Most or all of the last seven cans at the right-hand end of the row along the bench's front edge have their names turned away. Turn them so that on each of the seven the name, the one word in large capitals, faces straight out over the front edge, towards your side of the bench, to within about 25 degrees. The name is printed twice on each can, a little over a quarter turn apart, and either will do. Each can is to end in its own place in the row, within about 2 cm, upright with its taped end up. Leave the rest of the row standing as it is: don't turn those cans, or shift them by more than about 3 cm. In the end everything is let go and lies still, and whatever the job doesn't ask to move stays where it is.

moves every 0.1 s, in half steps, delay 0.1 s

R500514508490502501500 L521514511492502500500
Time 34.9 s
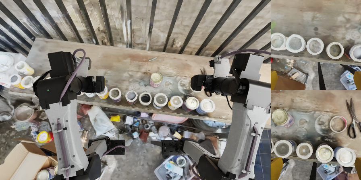C571 R576635307502587549600498499094 L454637306503588547600500495094

R499528516482504501500 L543530520484502501500
R499538524478506501500 L560542529480502503500
R498536528480506499500 L560544529480498503500
R501526522486506499500 L547536523484496505500
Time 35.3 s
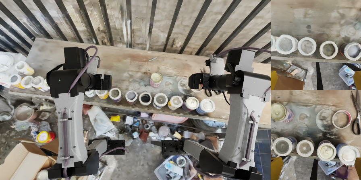C571 R575641309500592539600500500094 L462642309506592540599498490094

R501524524486508497500 L546536525486494505500
R501526524486508497500 L552536529486494505500
R500532528486508497500 L558540535486496505500
R503520520490506497500 L538522530494494502500
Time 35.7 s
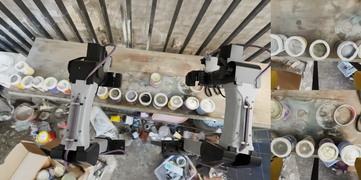C571 R575648313500596528600500497094 L473652313504596526599499488094

R501520520492506496500 L538514532498494502500
R501522524490506497500 L546512535498496502500
R500530528488506497500 L563522544496500502500
R501524524490506499500 L546516537
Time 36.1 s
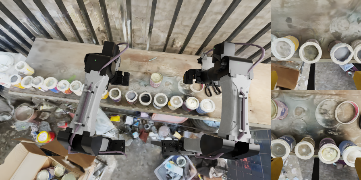C571 R575654316501598521600500496094 L481658316503598519599499488094

R501522522490506497500 L546512537498498502500
R499522526490506497500 L552510541498498502500
R500530530486506497500 L565522546494500502500
R501524522490504497500 L544516532
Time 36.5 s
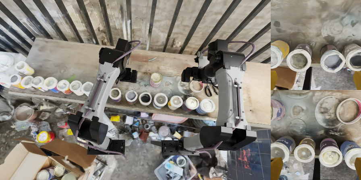C571 R574659320500599513600500494094 L490663322502599514599500487094

R501522520490504497500 L542512530496498500500
R499518520490504497500 L542506530496498500500
R499520522488506497500 L550510531496500500500
R499522520488506497500 L546514527496500500500
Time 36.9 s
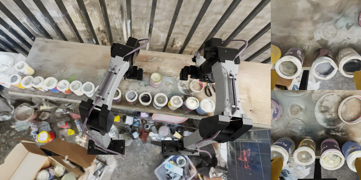C571 R574663322500600507600500493094 L496667325501600509599500487094

R501516518490504497500 L537508522496500498500
R501510516494504496500 L531500522498500498500
R501506514494504496500 L529498520498500498500
R501506512494502496500 L527500516
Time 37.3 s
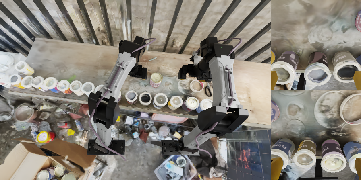C571 R574667324500600500600500491094 L501671328499600503599502487094

R499506514496502496500 L525500515498500496500
R499506512496502496500 L525498513
R499506512496502496500 L525498515498502496500
R501506512496502496500 L525498513
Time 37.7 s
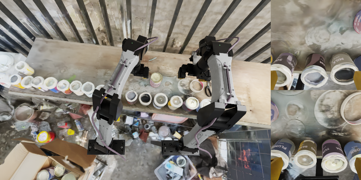C571 R574668325499600497600500490094 L502672329498600501599502487094

R501504510496502496500 L521496511
R500500508 L517494509
R500498506 L512490507
R500498506 L512490505
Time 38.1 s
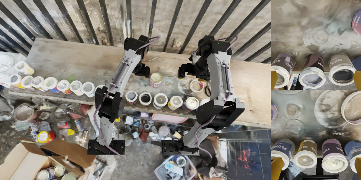C571 R574669326499600495599500490094 L504673330498600500599501486094

R500498506 L512492505
R500498504 L512492505
L510494503
L506498502
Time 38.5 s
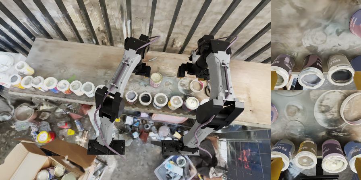C571 R574669326500600495599499489094 L505672330499600501599501486094

hold
hold
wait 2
R508504492502514500500 L505504490500484500500
R517508481502530500500 L511508479500470500500
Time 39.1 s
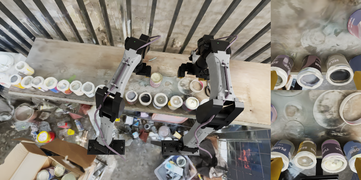C571 R574669326501600495599498488094 L506672330500600501599500487094

R528514464500542500500 L514514461498458502500
R538508456502550500500 L515512449498452500500
R547498449506554498500 L517498443504448500500
R549498447508556498500 L517490441506446498500
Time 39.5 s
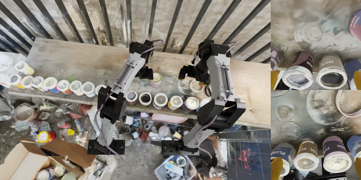C571 R578673322500600492595497468094 L510678325498600497600502507094

R549504443508554498500 L517494439506444498500
R551508441506554498500 L517500439504444500500
R552510437504554498500 L516506437504444500500
R552510437504554498500 L517506439504444500500
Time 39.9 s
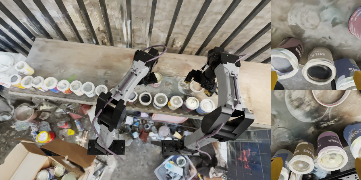C571 R585675315500600494585497447094 L514680318498600498596502529094

R551512439506554498500 L513504441504442500500
R551512439506552498500 L511502445504442498500
R547512439504552498500 L507502452504442498500
R547512441504552498500 L505500456504442500500
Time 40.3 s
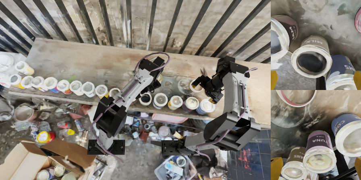C571 R593678306499600495567497426094 L519683310499600498585502552094

R543512445504552498500 L498512468504458500500
R537510450504550498500 L493524480504472500500
R524506463504538498500 L485520489502484500500
R520504467504536496500 L485516489502492500500
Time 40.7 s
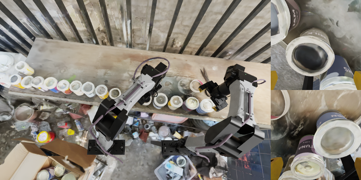C571 R601681299498600495545496411094 L521687307499600498573502568094

R518504469504534496500 L487516491
R520502469504534496500 L485518491
R515500475504526498500 L485508489
R509504481504516498500 L485500491
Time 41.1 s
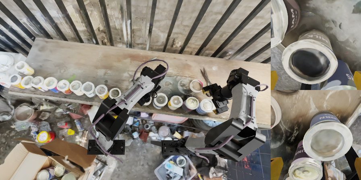C571 R603681297498600496533497406094 L521690307499600499572502569094

R505510484504510498500 L487498491
R503514486502506498500 L488496493
R501516486502506498500 L487496491
R503514486 L487496491
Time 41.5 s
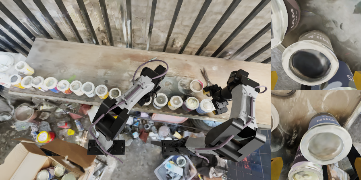C571 R603684296498600496529497404094 L520691307499600499572502569094

R501510484 L490494495
R501504486 L494492500
R503500486 L496494500
R503500486
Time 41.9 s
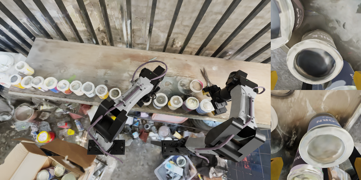C571 R603685296498600496529497404094 L520690306499600499572501569094

R503500486
R503500486
R503498490
R504498494
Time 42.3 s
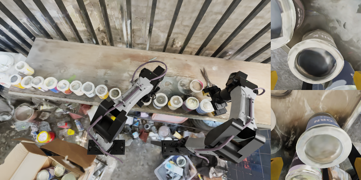C571 R603685295498600496528497404094 L519690306499600499572501569094

hold
hold
hold
hold
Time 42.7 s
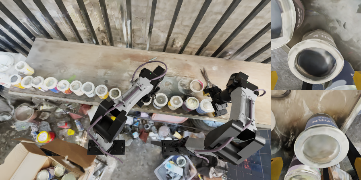C571 R604685294499600497527497404094 L519690306499600499572501569094

hold
R504502498 L498508502
R510504493 L496514502498500502500
R508508494 L496522498
R502512494 L496528498
R496518496 L496536498
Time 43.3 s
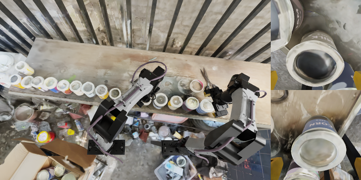C571 R605686293499600497525497403094 L519692306500600500572500569094

R496522496498496502500 L496540498
R498526498 L498540500
R498528498 L498538500
R498528498 L500536500
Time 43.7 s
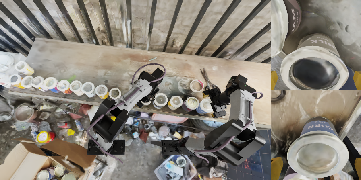C571 R605689293500600498526498403094 L520695306501600502572498569094

R496522496496496502500 L498534498496500504500
R498522500 L496532496494500504500
R500524502 L494528494492500506500
R500526502 L496524496494500504500
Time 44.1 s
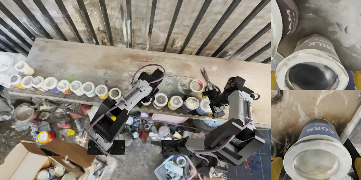C571 R605691293500600498526498403094 L520696307501600502572498569094

R498528500496496502500 L498524496494500504500
R496526498496496504500 L498524496494500504500
R496522498494496504500 L498520498494500504500
R496516498494496504500 L498514498
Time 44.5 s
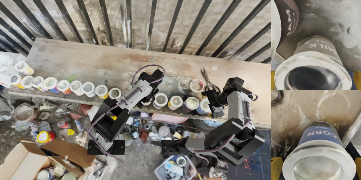C571 R605693294501600499526499403094 L519698306500600500572500569094

R498516500494496504500 L500506500
R498516500494496504500
R498516500494496504500
R498510500
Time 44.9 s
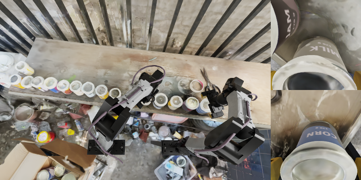C571 R605695293500600497526498404094 L519699306499600500572501569094

R498504502
hold
R500500502500500500460 L500498502500500500460
R500500502502500500460 L500498500500500500460
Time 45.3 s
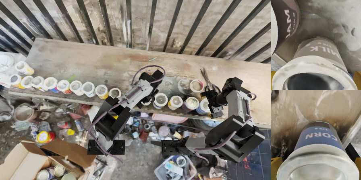C571 R605695293499600497527497404084 L519699306499600500572501569084

R500498502502500500460 L500498502500500500460
R498498502500500500460 L500498502500500500460
R498498500500500500460 L502498502500500500460
L502498502500500500460
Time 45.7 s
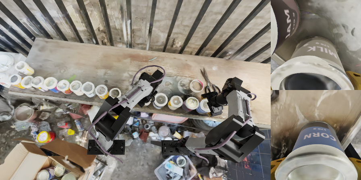C571 R605695293499600497527497404073 L519699306499600500572501569072

R504480506504500498490 L507472510504500498490
R509460512506500496490 L513444515506500496490
R509440514506484496490 L513420515508500494490
R511428517508468496490 L513410517510500493490
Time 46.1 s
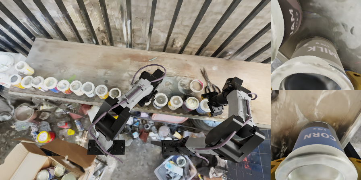C571 R605694293499600496528497404073 L520696306498600499572502569072

R504438508506454498490 L504424506506500496490
R498452500504448498490 L500434500504500496490
R498464500504414498490 L498452500504538496490
R502470506508382498490 L502460504506576494490
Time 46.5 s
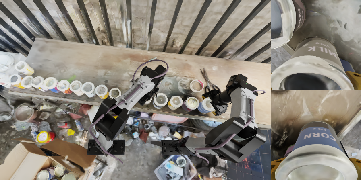C571 R604688293498600494551496414073 L519689306496600496574505567072

R505472510510356497490 L504466508508606492490
R504472508510344497490 L504466506506622492490
R504474508510338499490 L504468506506630492490
R504474508510334499490 L504468506506634492490
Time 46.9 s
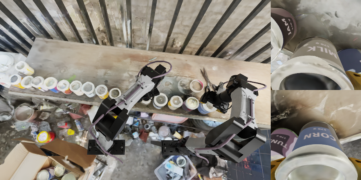C571 R604688293499600495595499468073 L519688304497600497598504521072

R504474508510332499490 L504468506506638492490
R503474510510330499490 L504468506506638492490
R503474510510330499490 L504468506506638492490
R502474508510330499490 L504468508506638492490
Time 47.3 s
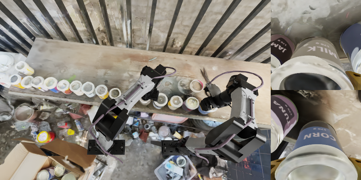C571 R604688292500600497588501547073 L518688302498600496591501458072

R500480504508362500490 L502478504506618492490
R496488502506392500490 L500486500504596494490
R496502500506422500490 L500508498504574494490
R496514500506440500490 L498524496504560496490
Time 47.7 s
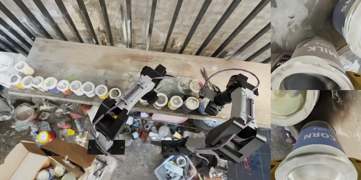C571 R604688292499600499550501586073 L516689302498600497562498422072

R494522496504454500490 L496532492502548498490
R494514494502468502490 L493520490500534500490
R494512494502480502490 L496516492500522498490
R494512498502488500490 L498518492500514498490
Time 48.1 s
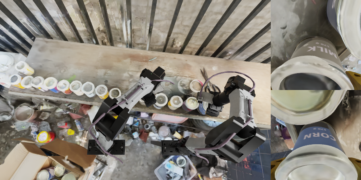C571 R604691292499600500530500595073 L516693302499600498545498410072

R494512498502494500490 L497520490500508500490
R494512496 L495520490498506500490
R494510496 L498520492
R494510496 L497518490
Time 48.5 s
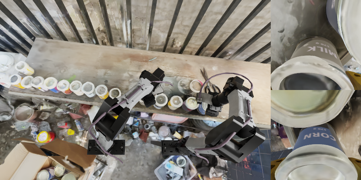C571 R605694292500600501527499596073 L516696303500600499542499409072

R498508500 L500518494500504500490
R500510502502498500490 L502516496502504498490
R498510502 L500512496
R494508498 L498510492
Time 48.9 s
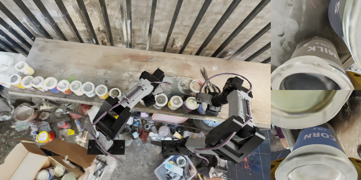C571 R605694293501600502527497596073 L516698303501600500542500409072

R494506494 L497506490
R494506494 L498506492
R494506496 L497506490
R494506496 L497506490
R496504498 L498502492
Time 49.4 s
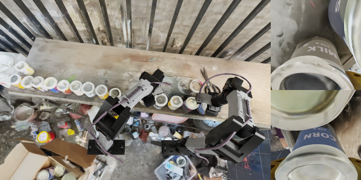C571 R605695293501600502526498596073 L516699303500600500541499409072

R496504498
hold
hold
hold
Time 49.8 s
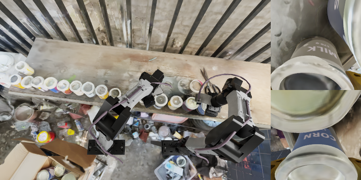C571 R605695293501600502526498596073 L516699303500600499541499409072

R500498500500500500521 L500498498498500500523
R500496500500500500521 L500496498498500500523
R506480508504500498518 L506474506502500498519
R511464515508500496500 L513450515508500494500
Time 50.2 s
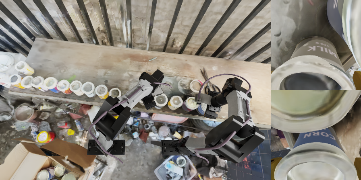C571 R605695293501600502526498596093 L515699303500600499540499408093

R511442515508500496500 L515424519508500494500
R511424513506502496500 L519396525512498491500
R506426506504502496500 L517396521512498491500
R502434502504502498500 L509406512508498494500
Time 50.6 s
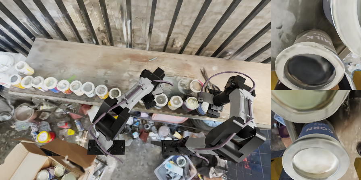C571 R605690293500600500526500597093 L515693302498600497540498408093

R474446507506502496500 L483430513508500494500
R451452517508504494500 L463448522510500491500
R429458522510506493500 L441460527510500491500
R425468518508510496500 L427472522506500496500
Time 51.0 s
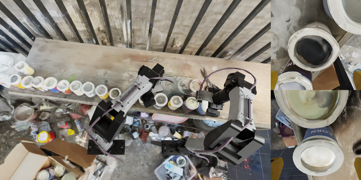C571 R598684294500600500523500597093 L510684303499600498540498408093

R432478510504512498500 L433484516
R440486503502514500500 L445490511
R450490501502514500500 L455490511504504498500
R458490498502514500500 L463488512506502496500
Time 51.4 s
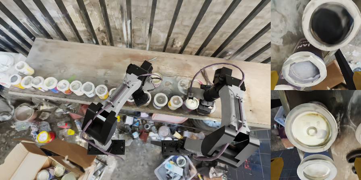C571 R588682297501600501525499597093 L500685303499600496539497408093

R464490500502512500500 L469486514508502496500
R470490500502510500500 L475486513506502496500
R480494497504508500500 L485492511506500498500
R488500495504506500500 L491498511506500498500
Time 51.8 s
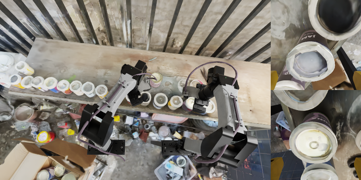C571 R583683297501600500527500596093 L496685304499600496538497407093

R494504494504506500500 L494500508506498498500
R494504498504504498500 L495500510506498498500
R494504500 L495500510506496498500
R496498500 L495494510506496498500
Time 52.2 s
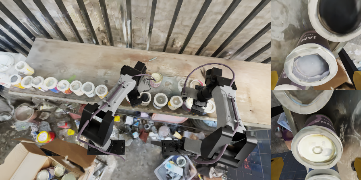C571 R583685297500600500528500596093 L496688304499600497537497407093

R498494500 L494490508506496498500
R498492500 L497488510506496498500
R498492500 L497486510506496498500
R496492500 L497484510506496498500
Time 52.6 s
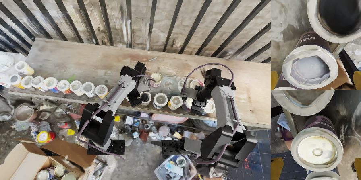C571 R583686297500600500529500596093 L496689304499600497537497407093

R498492500 L497486510506496498500
R498492500 L497486510506496498500
R500496500 L498488508
L500492506
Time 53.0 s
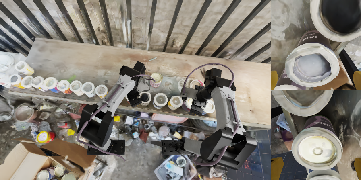C571 R582685297501600501530498595093 L495688305500600498538498407093

L502494506
L502496506
L502496506
L502496506
L502496504
L502496504
L502496504
L502496504
L502496504
hold
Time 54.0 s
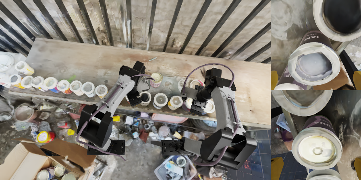C571 R582685297501600501530498595093 L495687305500600499538499408093

hold
hold
hold
R498506498 L498508498
R498514494 L496516498498500500500
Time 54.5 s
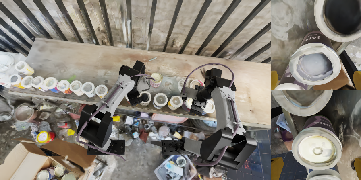C571 R582685297501600501530498595093 L496687305501600499538499408093

R498520494 L496524496
R498524494498500502500 L493532490494500502500
R500524496 L491542484492502504500
R500526498 L489548479488502505500
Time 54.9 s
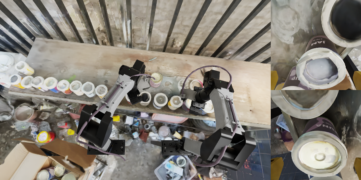C571 R582689296501600501530498595093 L496688308503600503539502408093

R500524498 L487550477488502507500
R500520498 L489546477488502507500
R502520500 L489546477488502507500
R502520502 L489546479488502505500
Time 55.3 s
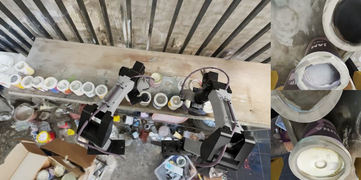C571 R582691296501600502530497595093 L496690308503600504539502408093

R502524502 L491550478488502505500
R502526500496500500500 L489550479488502507500
R500522498 L489546477486502507500
R500516496 L489542475486502507500
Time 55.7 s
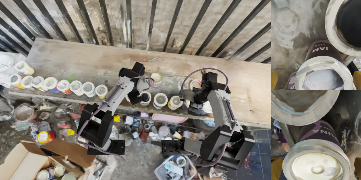C571 R582693296502600504530496595093 L497692309504600505539504408093

R500512498 L489540475486502507500
R500512498 L489540475484502507500
R500512498 L489538475484502507500
R500512498 L489538477486502507500
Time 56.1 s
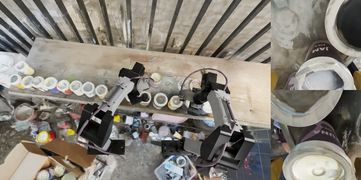C571 R582694296502600503530496595093 L496693308503600505539503408093

R500510498 L489532479488502507500
R500506500 L493518486492502504500
L498506496
hold
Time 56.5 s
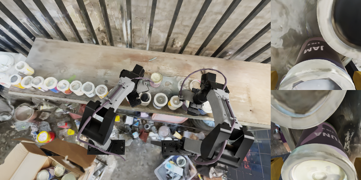C571 R582695296501600501530498595093 L495696306501600500539499408093

hold
R500498500500500500460 L500500498500500500460
R500498500500500500460 L500500500500500500460
R500498500500500500460 L500500498500500500460
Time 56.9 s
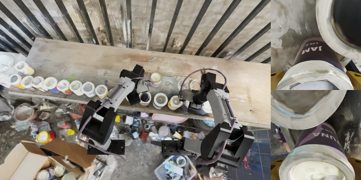C571 R582695296501600501530498595072 L495696306501600499538499408070

R500498500500500500460 L500500498500500500460
R500498500500500500460 L500500500500500500460
L500500498500500500460
R502482508504500500490 L500490500500508500490
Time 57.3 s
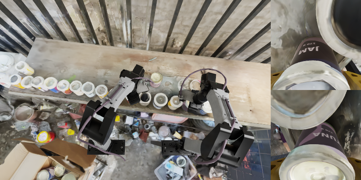C571 R582695296501600501530498595072 L495696306501600499538499408066

R505464514508500500490 L500480500500516500490
R505448516508516498490 L502480502502520500490
R507436520510532497490 L505480510504520498490
R505444512508546498490 L507480514506518496490
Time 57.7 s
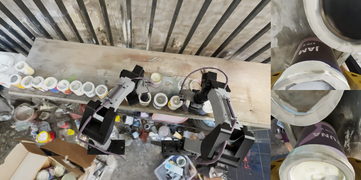C571 R582691296501600500534500594072 L494696304499600497532497405066

R502454504506554498490 L509480514506518496490
R502466502506582498490 L509480516508518496490
R504470508508606496490 L509480516508518496490
R505472512510626495490 L507480516508518496490
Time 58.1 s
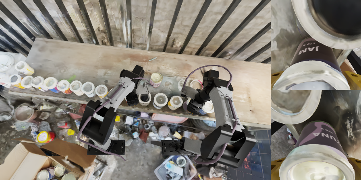C571 R582688295501600497563502577072 L494696304499600496523497403066

R505474512510638493490 L507480516508518496490
R505474512510644493490 L507480516508518496490
R505474512510646493490 L507480516508518496490
R505474514510646495490 L507480516508518496490
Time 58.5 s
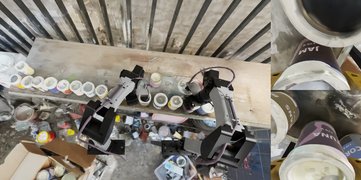C571 R582688295501600495598500522072 L493696304499600496515497401066

R505474514510646495490 L507480516508518496490
R505474514510648495490 L507480516508518496490
R505476512510648495490 L507480516508518496490
R502482508508624496490 L509480516508518496490
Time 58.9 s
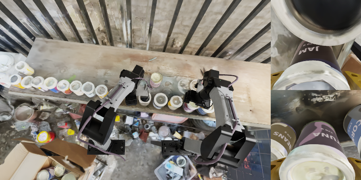C571 R582688296501600494592497462072 L493696305499600496507496400066

R502488504506600498490 L509480516508518496490
R502502504506576498490 L507480516508516496490
R502512502506562498490 L507480516508514496490
R502520500504550498490 L507480516508512496490
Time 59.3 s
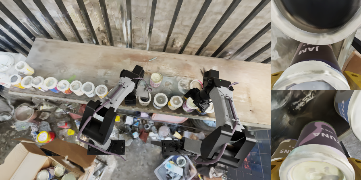C571 R582689296500600494565495424072 L493696305499600496499496400066

R502518498504534500490 L507484512506516498490
R502516500504520500490 L507486510506518498490
R502516500502512500490 L504488508504520498490
R502514500502508500490 L504490508504520498490
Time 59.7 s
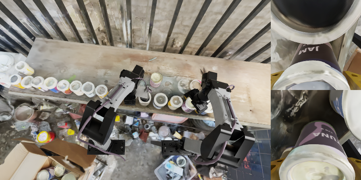C571 R582693296500600495552496415072 L493696305499600496490496401066

R502512504504506500490 L507496510506516496490
R504512506 L509500514508510496490
R504508506 L507500510506506496490
R502506502 L506500508504502496490
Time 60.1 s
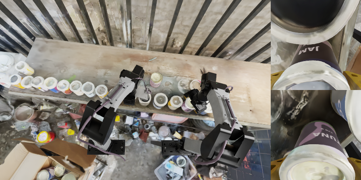C571 R582694297500600496551497414072 L493696305499600497485497401066

L504500506
L504500506
L504500506
L504500506
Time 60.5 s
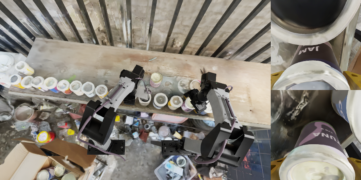C571 R582694297500600496551496414072 L493696306499600497484497401066

L504500504
L504500504
L504500504
L504500502
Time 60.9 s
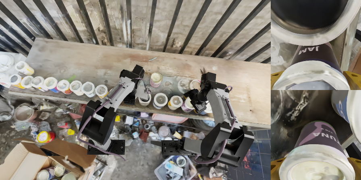C571 R582695297500600496550497413072 L493696306500600498484498401066

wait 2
R500498500502500500523 L502498500502500500529
R500496500502500500523 L502496500502500500529
R502480508504500500519 L504480506504500498523
R505464516508500498500 L507462510504500498500
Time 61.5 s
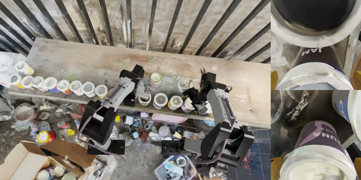C571 R582695297500600496550497413093 L493697307501600499484500401093

R507444516508500498500 L506442508
R507426516510500497500 L507424510506500498500
R505428510508500498500 L506422508506500498500
R502436504506500498500 L504426504504500498500
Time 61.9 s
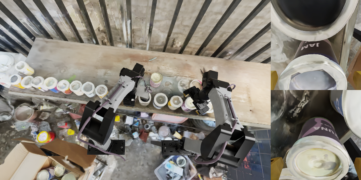C571 R582688297499600496550497413093 L493692306499600497484497401093

R478450507 L474436509506500498500
R453460515506498498500 L447444517508502496500
R433466522508498498500 L425450522510502495500
R425472524508500498500 L419456519508506498500
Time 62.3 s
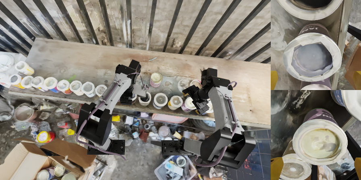C571 R576685297499600494552495415093 L486687308500600497487497401093

R435474520508504498500 L430466510506510498500
R443476519508506498500 L438476504502512500500
R453480517508506498500 L446480499502512500500
R459482516508504498500 L452484497500510500500
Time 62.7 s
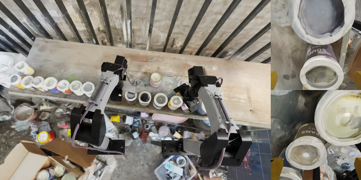C571 R565685298500600494552495415093 L474685311501600499486499401093

R467482514506504498500 L462484494500508500500
R481492513506502498500 L477490491502508500500
R491498515506502500500 L491494488502506500500
R497504512 L497494488
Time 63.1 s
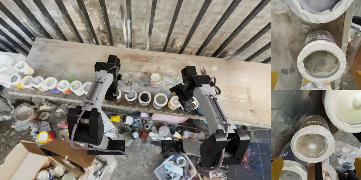C571 R561685299500600495551496414093 L470686311501600498484498401093

R496510506 L498494494
R498516500 L498494494
R498518496 L498494494
R498516496 L498492494
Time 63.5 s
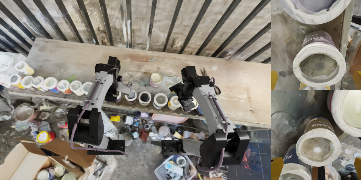C571 R561686300499600498550498414093 L470688311501600498483498401093

R498510498 L498490494
R498506498 L498488494
R498504500 L498486494
R498504498 L498484496
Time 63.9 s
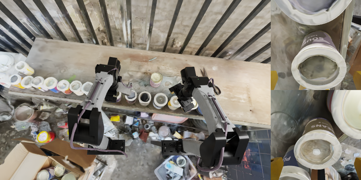C571 R561687300499600497550498414093 L470688311501600498483498402093

R498504498 L498484496
R498504498 L498484496
L500486496
L500490498
L500494498
hold
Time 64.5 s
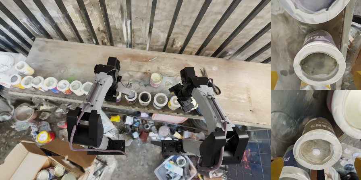C571 R561688300499600497551498414093 L469687311501600500482500402093

hold
hold
hold
hold
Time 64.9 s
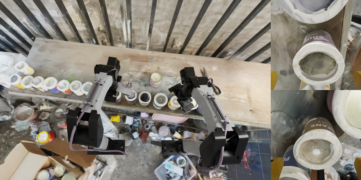C571 R561688300499600497551498414093 L469687310501600500482500402093

hold
R500506500 L498506496
R500514498 L498512492498500500500
R500520496498500498500 L497522490
R502524494 L497530490
R502526496 L498534494
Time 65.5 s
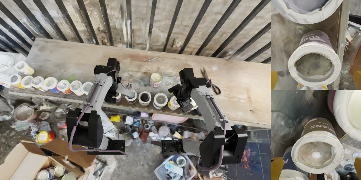C571 R560691300499600497551497414093 L469688309501600498482498402093

R502524498 L498532496
R502520498 L498530498
R504514498 L498526498
R504512500 L498526500
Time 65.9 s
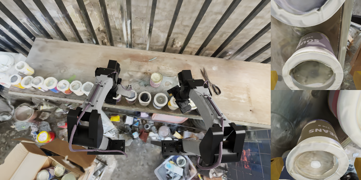C571 R560694299499600496551497414093 L469691309501600499482499402093

R504514504 L500528500
R504516504 L500532500
R504514502 L500534498
R504508500 L498530496
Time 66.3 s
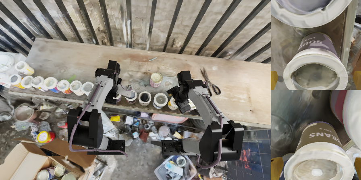C571 R560697300499600496551497414093 L469692310501600501482501402093

R504502500 L498528496
L500526496
L498526496
L498526496
L498526496
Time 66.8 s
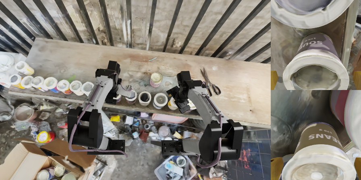C571 R560698300499600496551497414093 L469693310501600501482501402093

L500520494
L500512496
L500504500
hold
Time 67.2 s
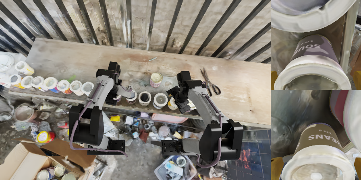C571 R561698300500600496551496414093 L469696309501600498482498402093

hold
R500500502502500500460 L500500500502500500460
R500500502502500500460 L500500500502500500460
R500500500502500500460 L500500500500500500460
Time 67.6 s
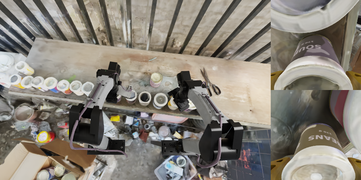C571 R561698300500600496551497414068 L469696309501600498482498402067

R500500500500500500460 L500498498500500500460
R500500500500500500460 L500498500500500500460
R500500500500500500460 L500498500500500500460
R498476506504500500490 L502480506504500500490
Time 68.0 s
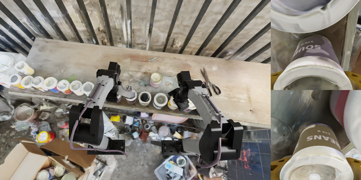C571 R561698300500600496551497414068 L469696309501600498482498402067

R499452514508500502490 L503462514508500500490
R499430518508500502490 L503446518510484499490
R497412526512500501490 L503430520510468497490
R499422520512492501490 L503430520512454499490
R498442506506484502490 L503440514510446499490
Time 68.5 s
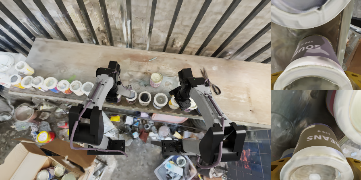C571 R561691300500600495551495414068 L469693308500600495489495401067

R498462504504442502490 L503452512510418499490
R499470510506402502490 L503460518512390501490
R499472516508370504490 L503462522514368501490
R499474514508354504490 L503462522514356503490
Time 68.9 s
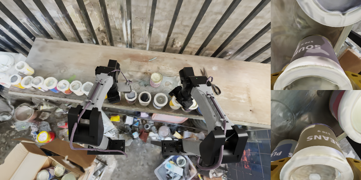C571 R561688298501600494577495437068 L470691306500600494535494406067

R499474514508346504490 L503464522512350503490
R499476514508344504490 L503464522512348503490
R497476514508342504490 L503466522514348503490
R497476514506342504490 L503468520512348503490
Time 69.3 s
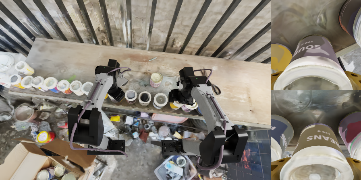C571 R561688298503600496600497505068 L473690307500600495587498451067

R497476512506340504490 L503468520512346503490
R495476514506340506490 L503468520512346503490
R495476514506340506490 L503468520512346503490
R495476514506340506490 L501468520512346503490
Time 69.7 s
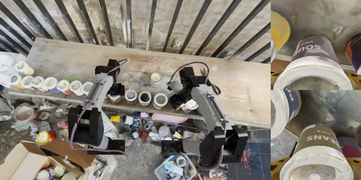C571 R561688298503600497576499565068 L474690308499600495599502512067

R495482510504366506490 L501474516510372503490
R494490504504394506490 L501480512508398504490
R492510504504420506490 L501494512508422502490
R492524502502438506490 L501506512508438502490
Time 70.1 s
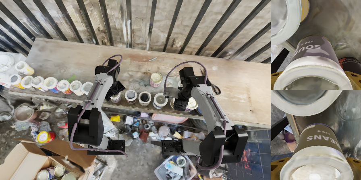C571 R561688298502600499519500598068 L474690311499600495572504569067

R494530498500450504490 L498514506506450502490
R494520498500466504490 L496510500504464502490
R494518498498478504490 L496508500502478502490
R494518498498488504490 L498506504504486502490
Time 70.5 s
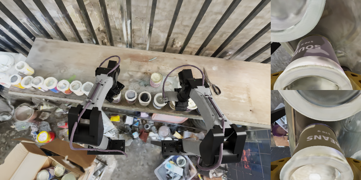C571 R561693298501600501501499600068 L474693311500600496558503581066

R494520498498492504490 L498508504504492502490
R494522498496494504490 L498508502502494502490
R494520498 L498508502
R494514498 L498504504
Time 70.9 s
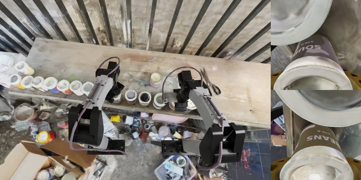C571 R561696299501600501498499600068 L474695312500600497557502582066

R494512502500498504490 L498506506504496502490
R492512508 L499508510504496502490
R492508504 L498506508
R494506500 L498504506
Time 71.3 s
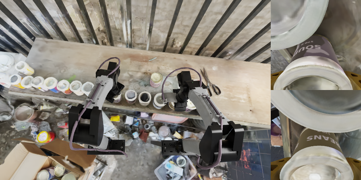C571 R561697299501600502498498600068 L474696313500600499557501582066

R494504498 L498504504
R494504498 L498502504
R494502500
R494502500
R494502500
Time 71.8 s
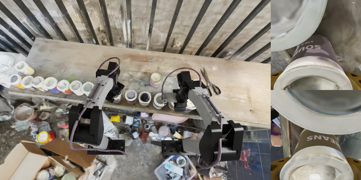C571 R561698299501600502498498600068 L474696313500600499556501583066

R496500502
R496500502
R496500502
R496500502
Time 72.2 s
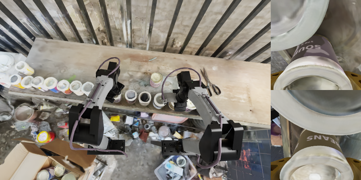C571 R561698299501600502498498600068 L474696313500600499555501583066

R496500502
R496500502
R496500502
R496500502
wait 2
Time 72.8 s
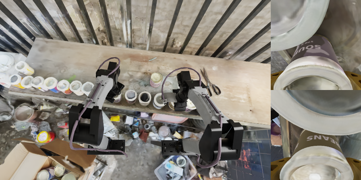C571 R561698299501600501497499600068 L474696313500600499555501583066

R496498500502500502527 L498498502502500502529
R496496500502500502527 L498498502502500502529
R496476508506500502522 L500482508504500502523
R501456518510500499500 L505460516510500497500
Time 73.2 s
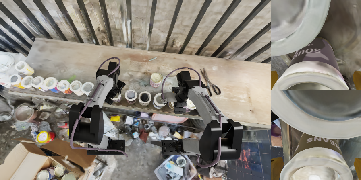C571 R560698299499600501497499600093 L474697313499600499555502584093

R503432520512500497500 L507440516510502495500
R505416516510500495500 L506428508508502496500
R506420502506500496500 L506430498504502498500
R506428496506500496500 L504434494504500498500
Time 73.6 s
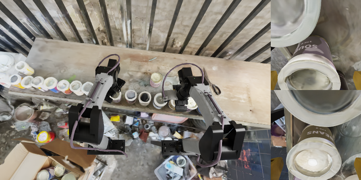C571 R560689300499600499497501600093 L474691314498600498555503584093

R488446499508486496500 L506430506514514497500
R468460506510472495500 L509422522526528497500
R446468509510460497500 L510404533534540498500
R436472510510456497500 L512392537536548500500
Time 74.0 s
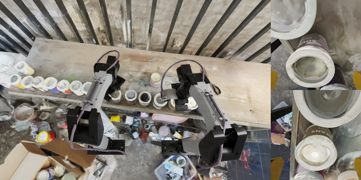C571 R555684300499600499485500599093 L474683316498600503560499580093

R434480510508458498500 L512388537536550500500
R436486510504460496500 L512392533534550502500
R456490509504470496500 L511412521526542501500
R468490508504474496500 L513418517524538501500
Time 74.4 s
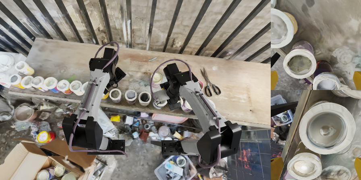C571 R543683301498600500463499593093 L474671323498598519575489565093

R476490507506476496500 L513424513522536501500
R476490507506476496500 L513426513522534501500
R480492507506478496500 L511430509520530499500
R490494509506486498500 L510438503518528499500
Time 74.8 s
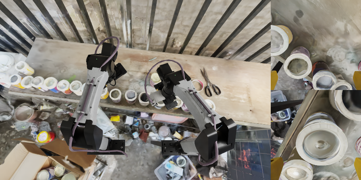C571 R538684301498600499452500588093 L475664326500597525583486554093

R498498506506494498500 L512444501518526499500
R502500506508498498500 L514446499518526497500
R504504506506498496500 L514444499518524497500
R506508500 L514442501520522495500
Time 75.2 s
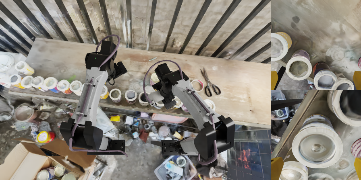C571 R537684302497600501450498586093 L475662327500596527587487547093

R508510496 L514440501520522495500
R508512494 L514444499520520493500
R510510491 L514448499518516493500
R510506493 L512454495516512493500
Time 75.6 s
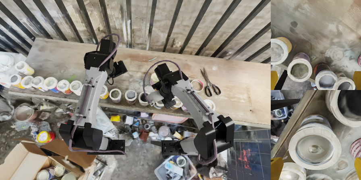C571 R537685303497600501449498586093 L475660327501595531591486540093

R510504493 L512456495514510493500
R510504493 L512458493514508491500
R510504495 L512458493514508491500
R508500498 L510464495512506493500
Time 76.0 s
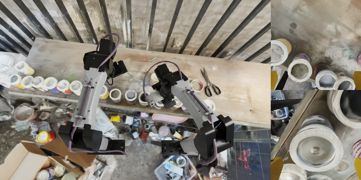C571 R537686302498600500449499586093 L476657327503594534591484537093

R508498500 L506478498508504496500
R506496500 L504494500
R506496500
R502494502 L500504500
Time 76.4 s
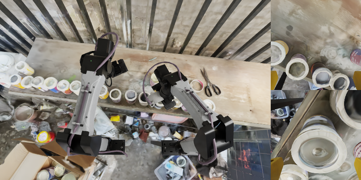C571 R538687302499600500449500586093 L477654327505593537592481535093

R500494502 L498504500
R500494500 L498504500
R500494500 L498504500
R500496500 L498504500
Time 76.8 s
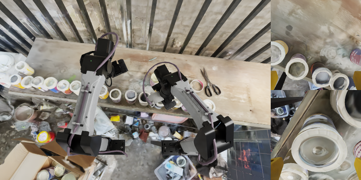C571 R538686302500600501449499586093 L477654327506593537592481535093

L498504500
hold
L498504500
L498504500
R500508498
R500514496
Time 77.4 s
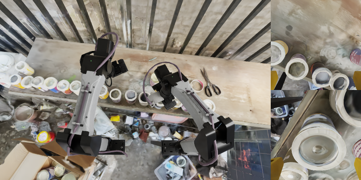C571 R538686302499600501449498586093 L477654327506593537592480535093

R502520496
R500524496
R500526496
R500526496
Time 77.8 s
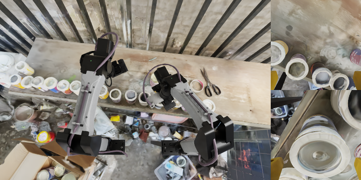C571 R538690301499600502449498586093 L477654327505593537592480535093

R500522498
R500518498
R500518500
R500520500
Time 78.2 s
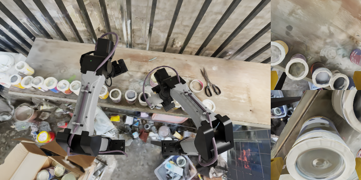C571 R538692301499600502449497586093 L477654327505593537592480535093

R498522502
R500524500
R500522498
R500520496494502498500
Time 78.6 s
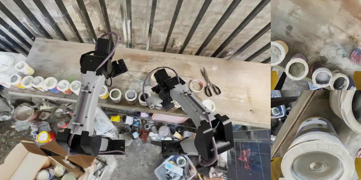C571 R538694302498600504449496586093 L477654327505593537592480535093

R500516498
R500516498
R500516498
R500516498494500498500
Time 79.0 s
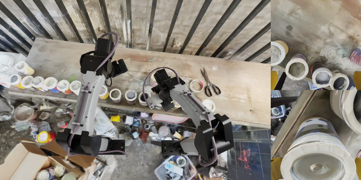C571 R538695302498600504449496586093 L477654327505593537592480535093

R502512498
R500506498
hold
R500502500500500500460
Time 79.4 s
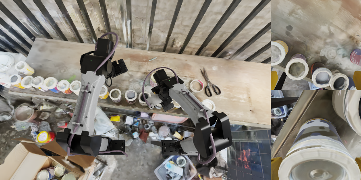C571 R538696302499600502449498586093 L477654327505593537592481535093

R500500500500500500460
R502500500500500500460
R502500500500500500460
R502500500500500500460
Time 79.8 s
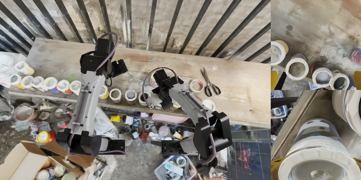C571 R538696302499600502449498586076 L477654327505593537592481535093

R502490500500508500490
R502480500500516500490
R500480502500560500490
R498480504502598500490
R497482510504628500490
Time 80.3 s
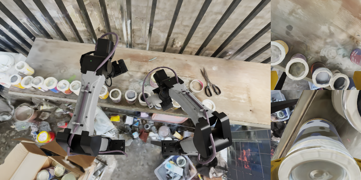C571 R538696301500600500461500592076 L477654327505593537592481535093

R497482512506644500490
R497482512506650500490
R495482512506654502490
R496486508504624500490
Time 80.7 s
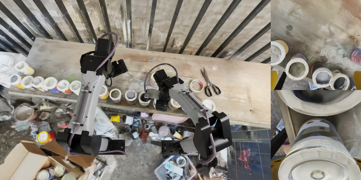C571 R538696301502600499535500593076 L477654327505593537592481535093

R498492504502592500490
R498492504502558500490
R496496508504534502490
R497502512504518502490
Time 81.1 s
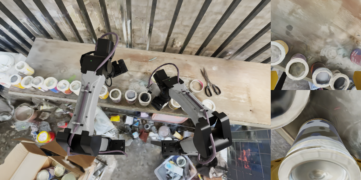C571 R538696301503600499566499575076 L477654327505593537592481535093

R497502510504508502490
R498502506
R498502506
R498502506
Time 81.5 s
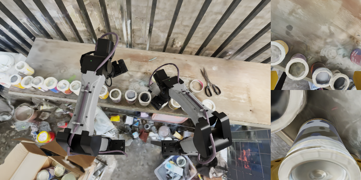C571 R538696301502600500569499572076 L477654327505593537592481535093

R498502506
R498502504
R500502504
R500502504
hold
R500500502500502500518
R500498502500502500518
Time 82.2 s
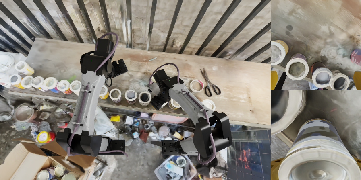C571 R538696302502600500569498572077 L477654327505593537592481535093

R498482508504502502516
R495464514506500504500
R497444512506500504500
R495424514506500504500
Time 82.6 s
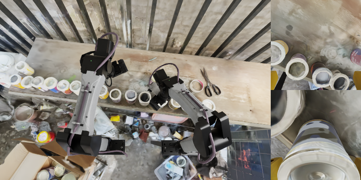C571 R537696302502600500570498572093 L477654327505593537592481535093

R496424508506500502500
R498430504506500502500
R521426511514514503500
R541418524526526507500
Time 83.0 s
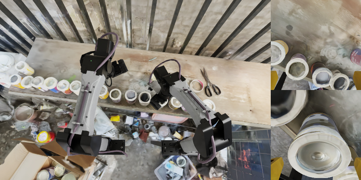C571 R538688301503600497570500571093 L477654327505593537592481535093

R566402534535536508500
R584392537536542506500
R594388539536542504500
R600386538536542504500
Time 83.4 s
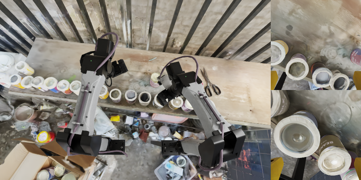C571 R548678305501600509583494556093 L477654327505593537592481535093

R600386536536540504500
R598388532536540504500
R584396525534540504500
R573404520534540504500
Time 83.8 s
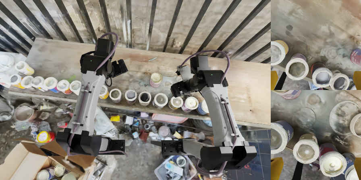C571 R565665312503597525594488533093 L477654327505593537592481535093

R543428508524526503500
R520448501518514501500
R506460500514506501500
R506462500512504501500
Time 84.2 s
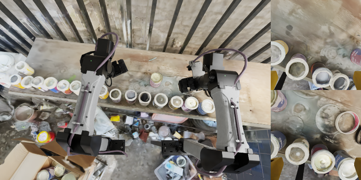C571 R571659314506595531597487520093 L477654327505593537592481535093

R504462500512502501500
R506462500512502499500
R504468498510502499500
R502480498
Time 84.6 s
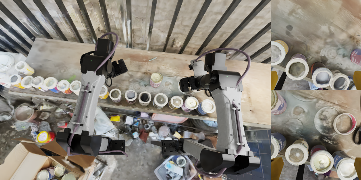C571 R572656314506593535597486518093 L477654327505593537592481535093

R502494498
hold
hold
hold
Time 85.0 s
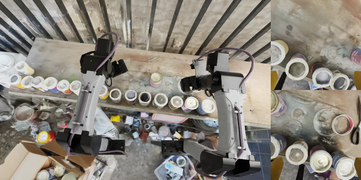C571 R572654314507593537598486517093 L477654327505593537592481535093

hold
hold
hold
hold
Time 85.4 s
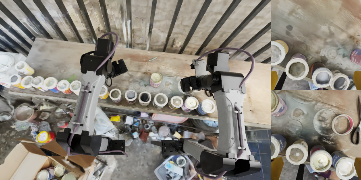C571 R572654314507593537598486517093 L477654327505593537592481535093

hold
hold
hold
hold
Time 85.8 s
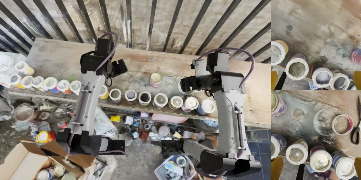C571 R572654314507593537598486517093 L477654327505593537592481535093

hold
hold
hold
hold
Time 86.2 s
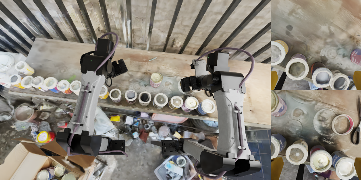C571 R572654314507593537598486517093 L477654327505593537592481535093

done
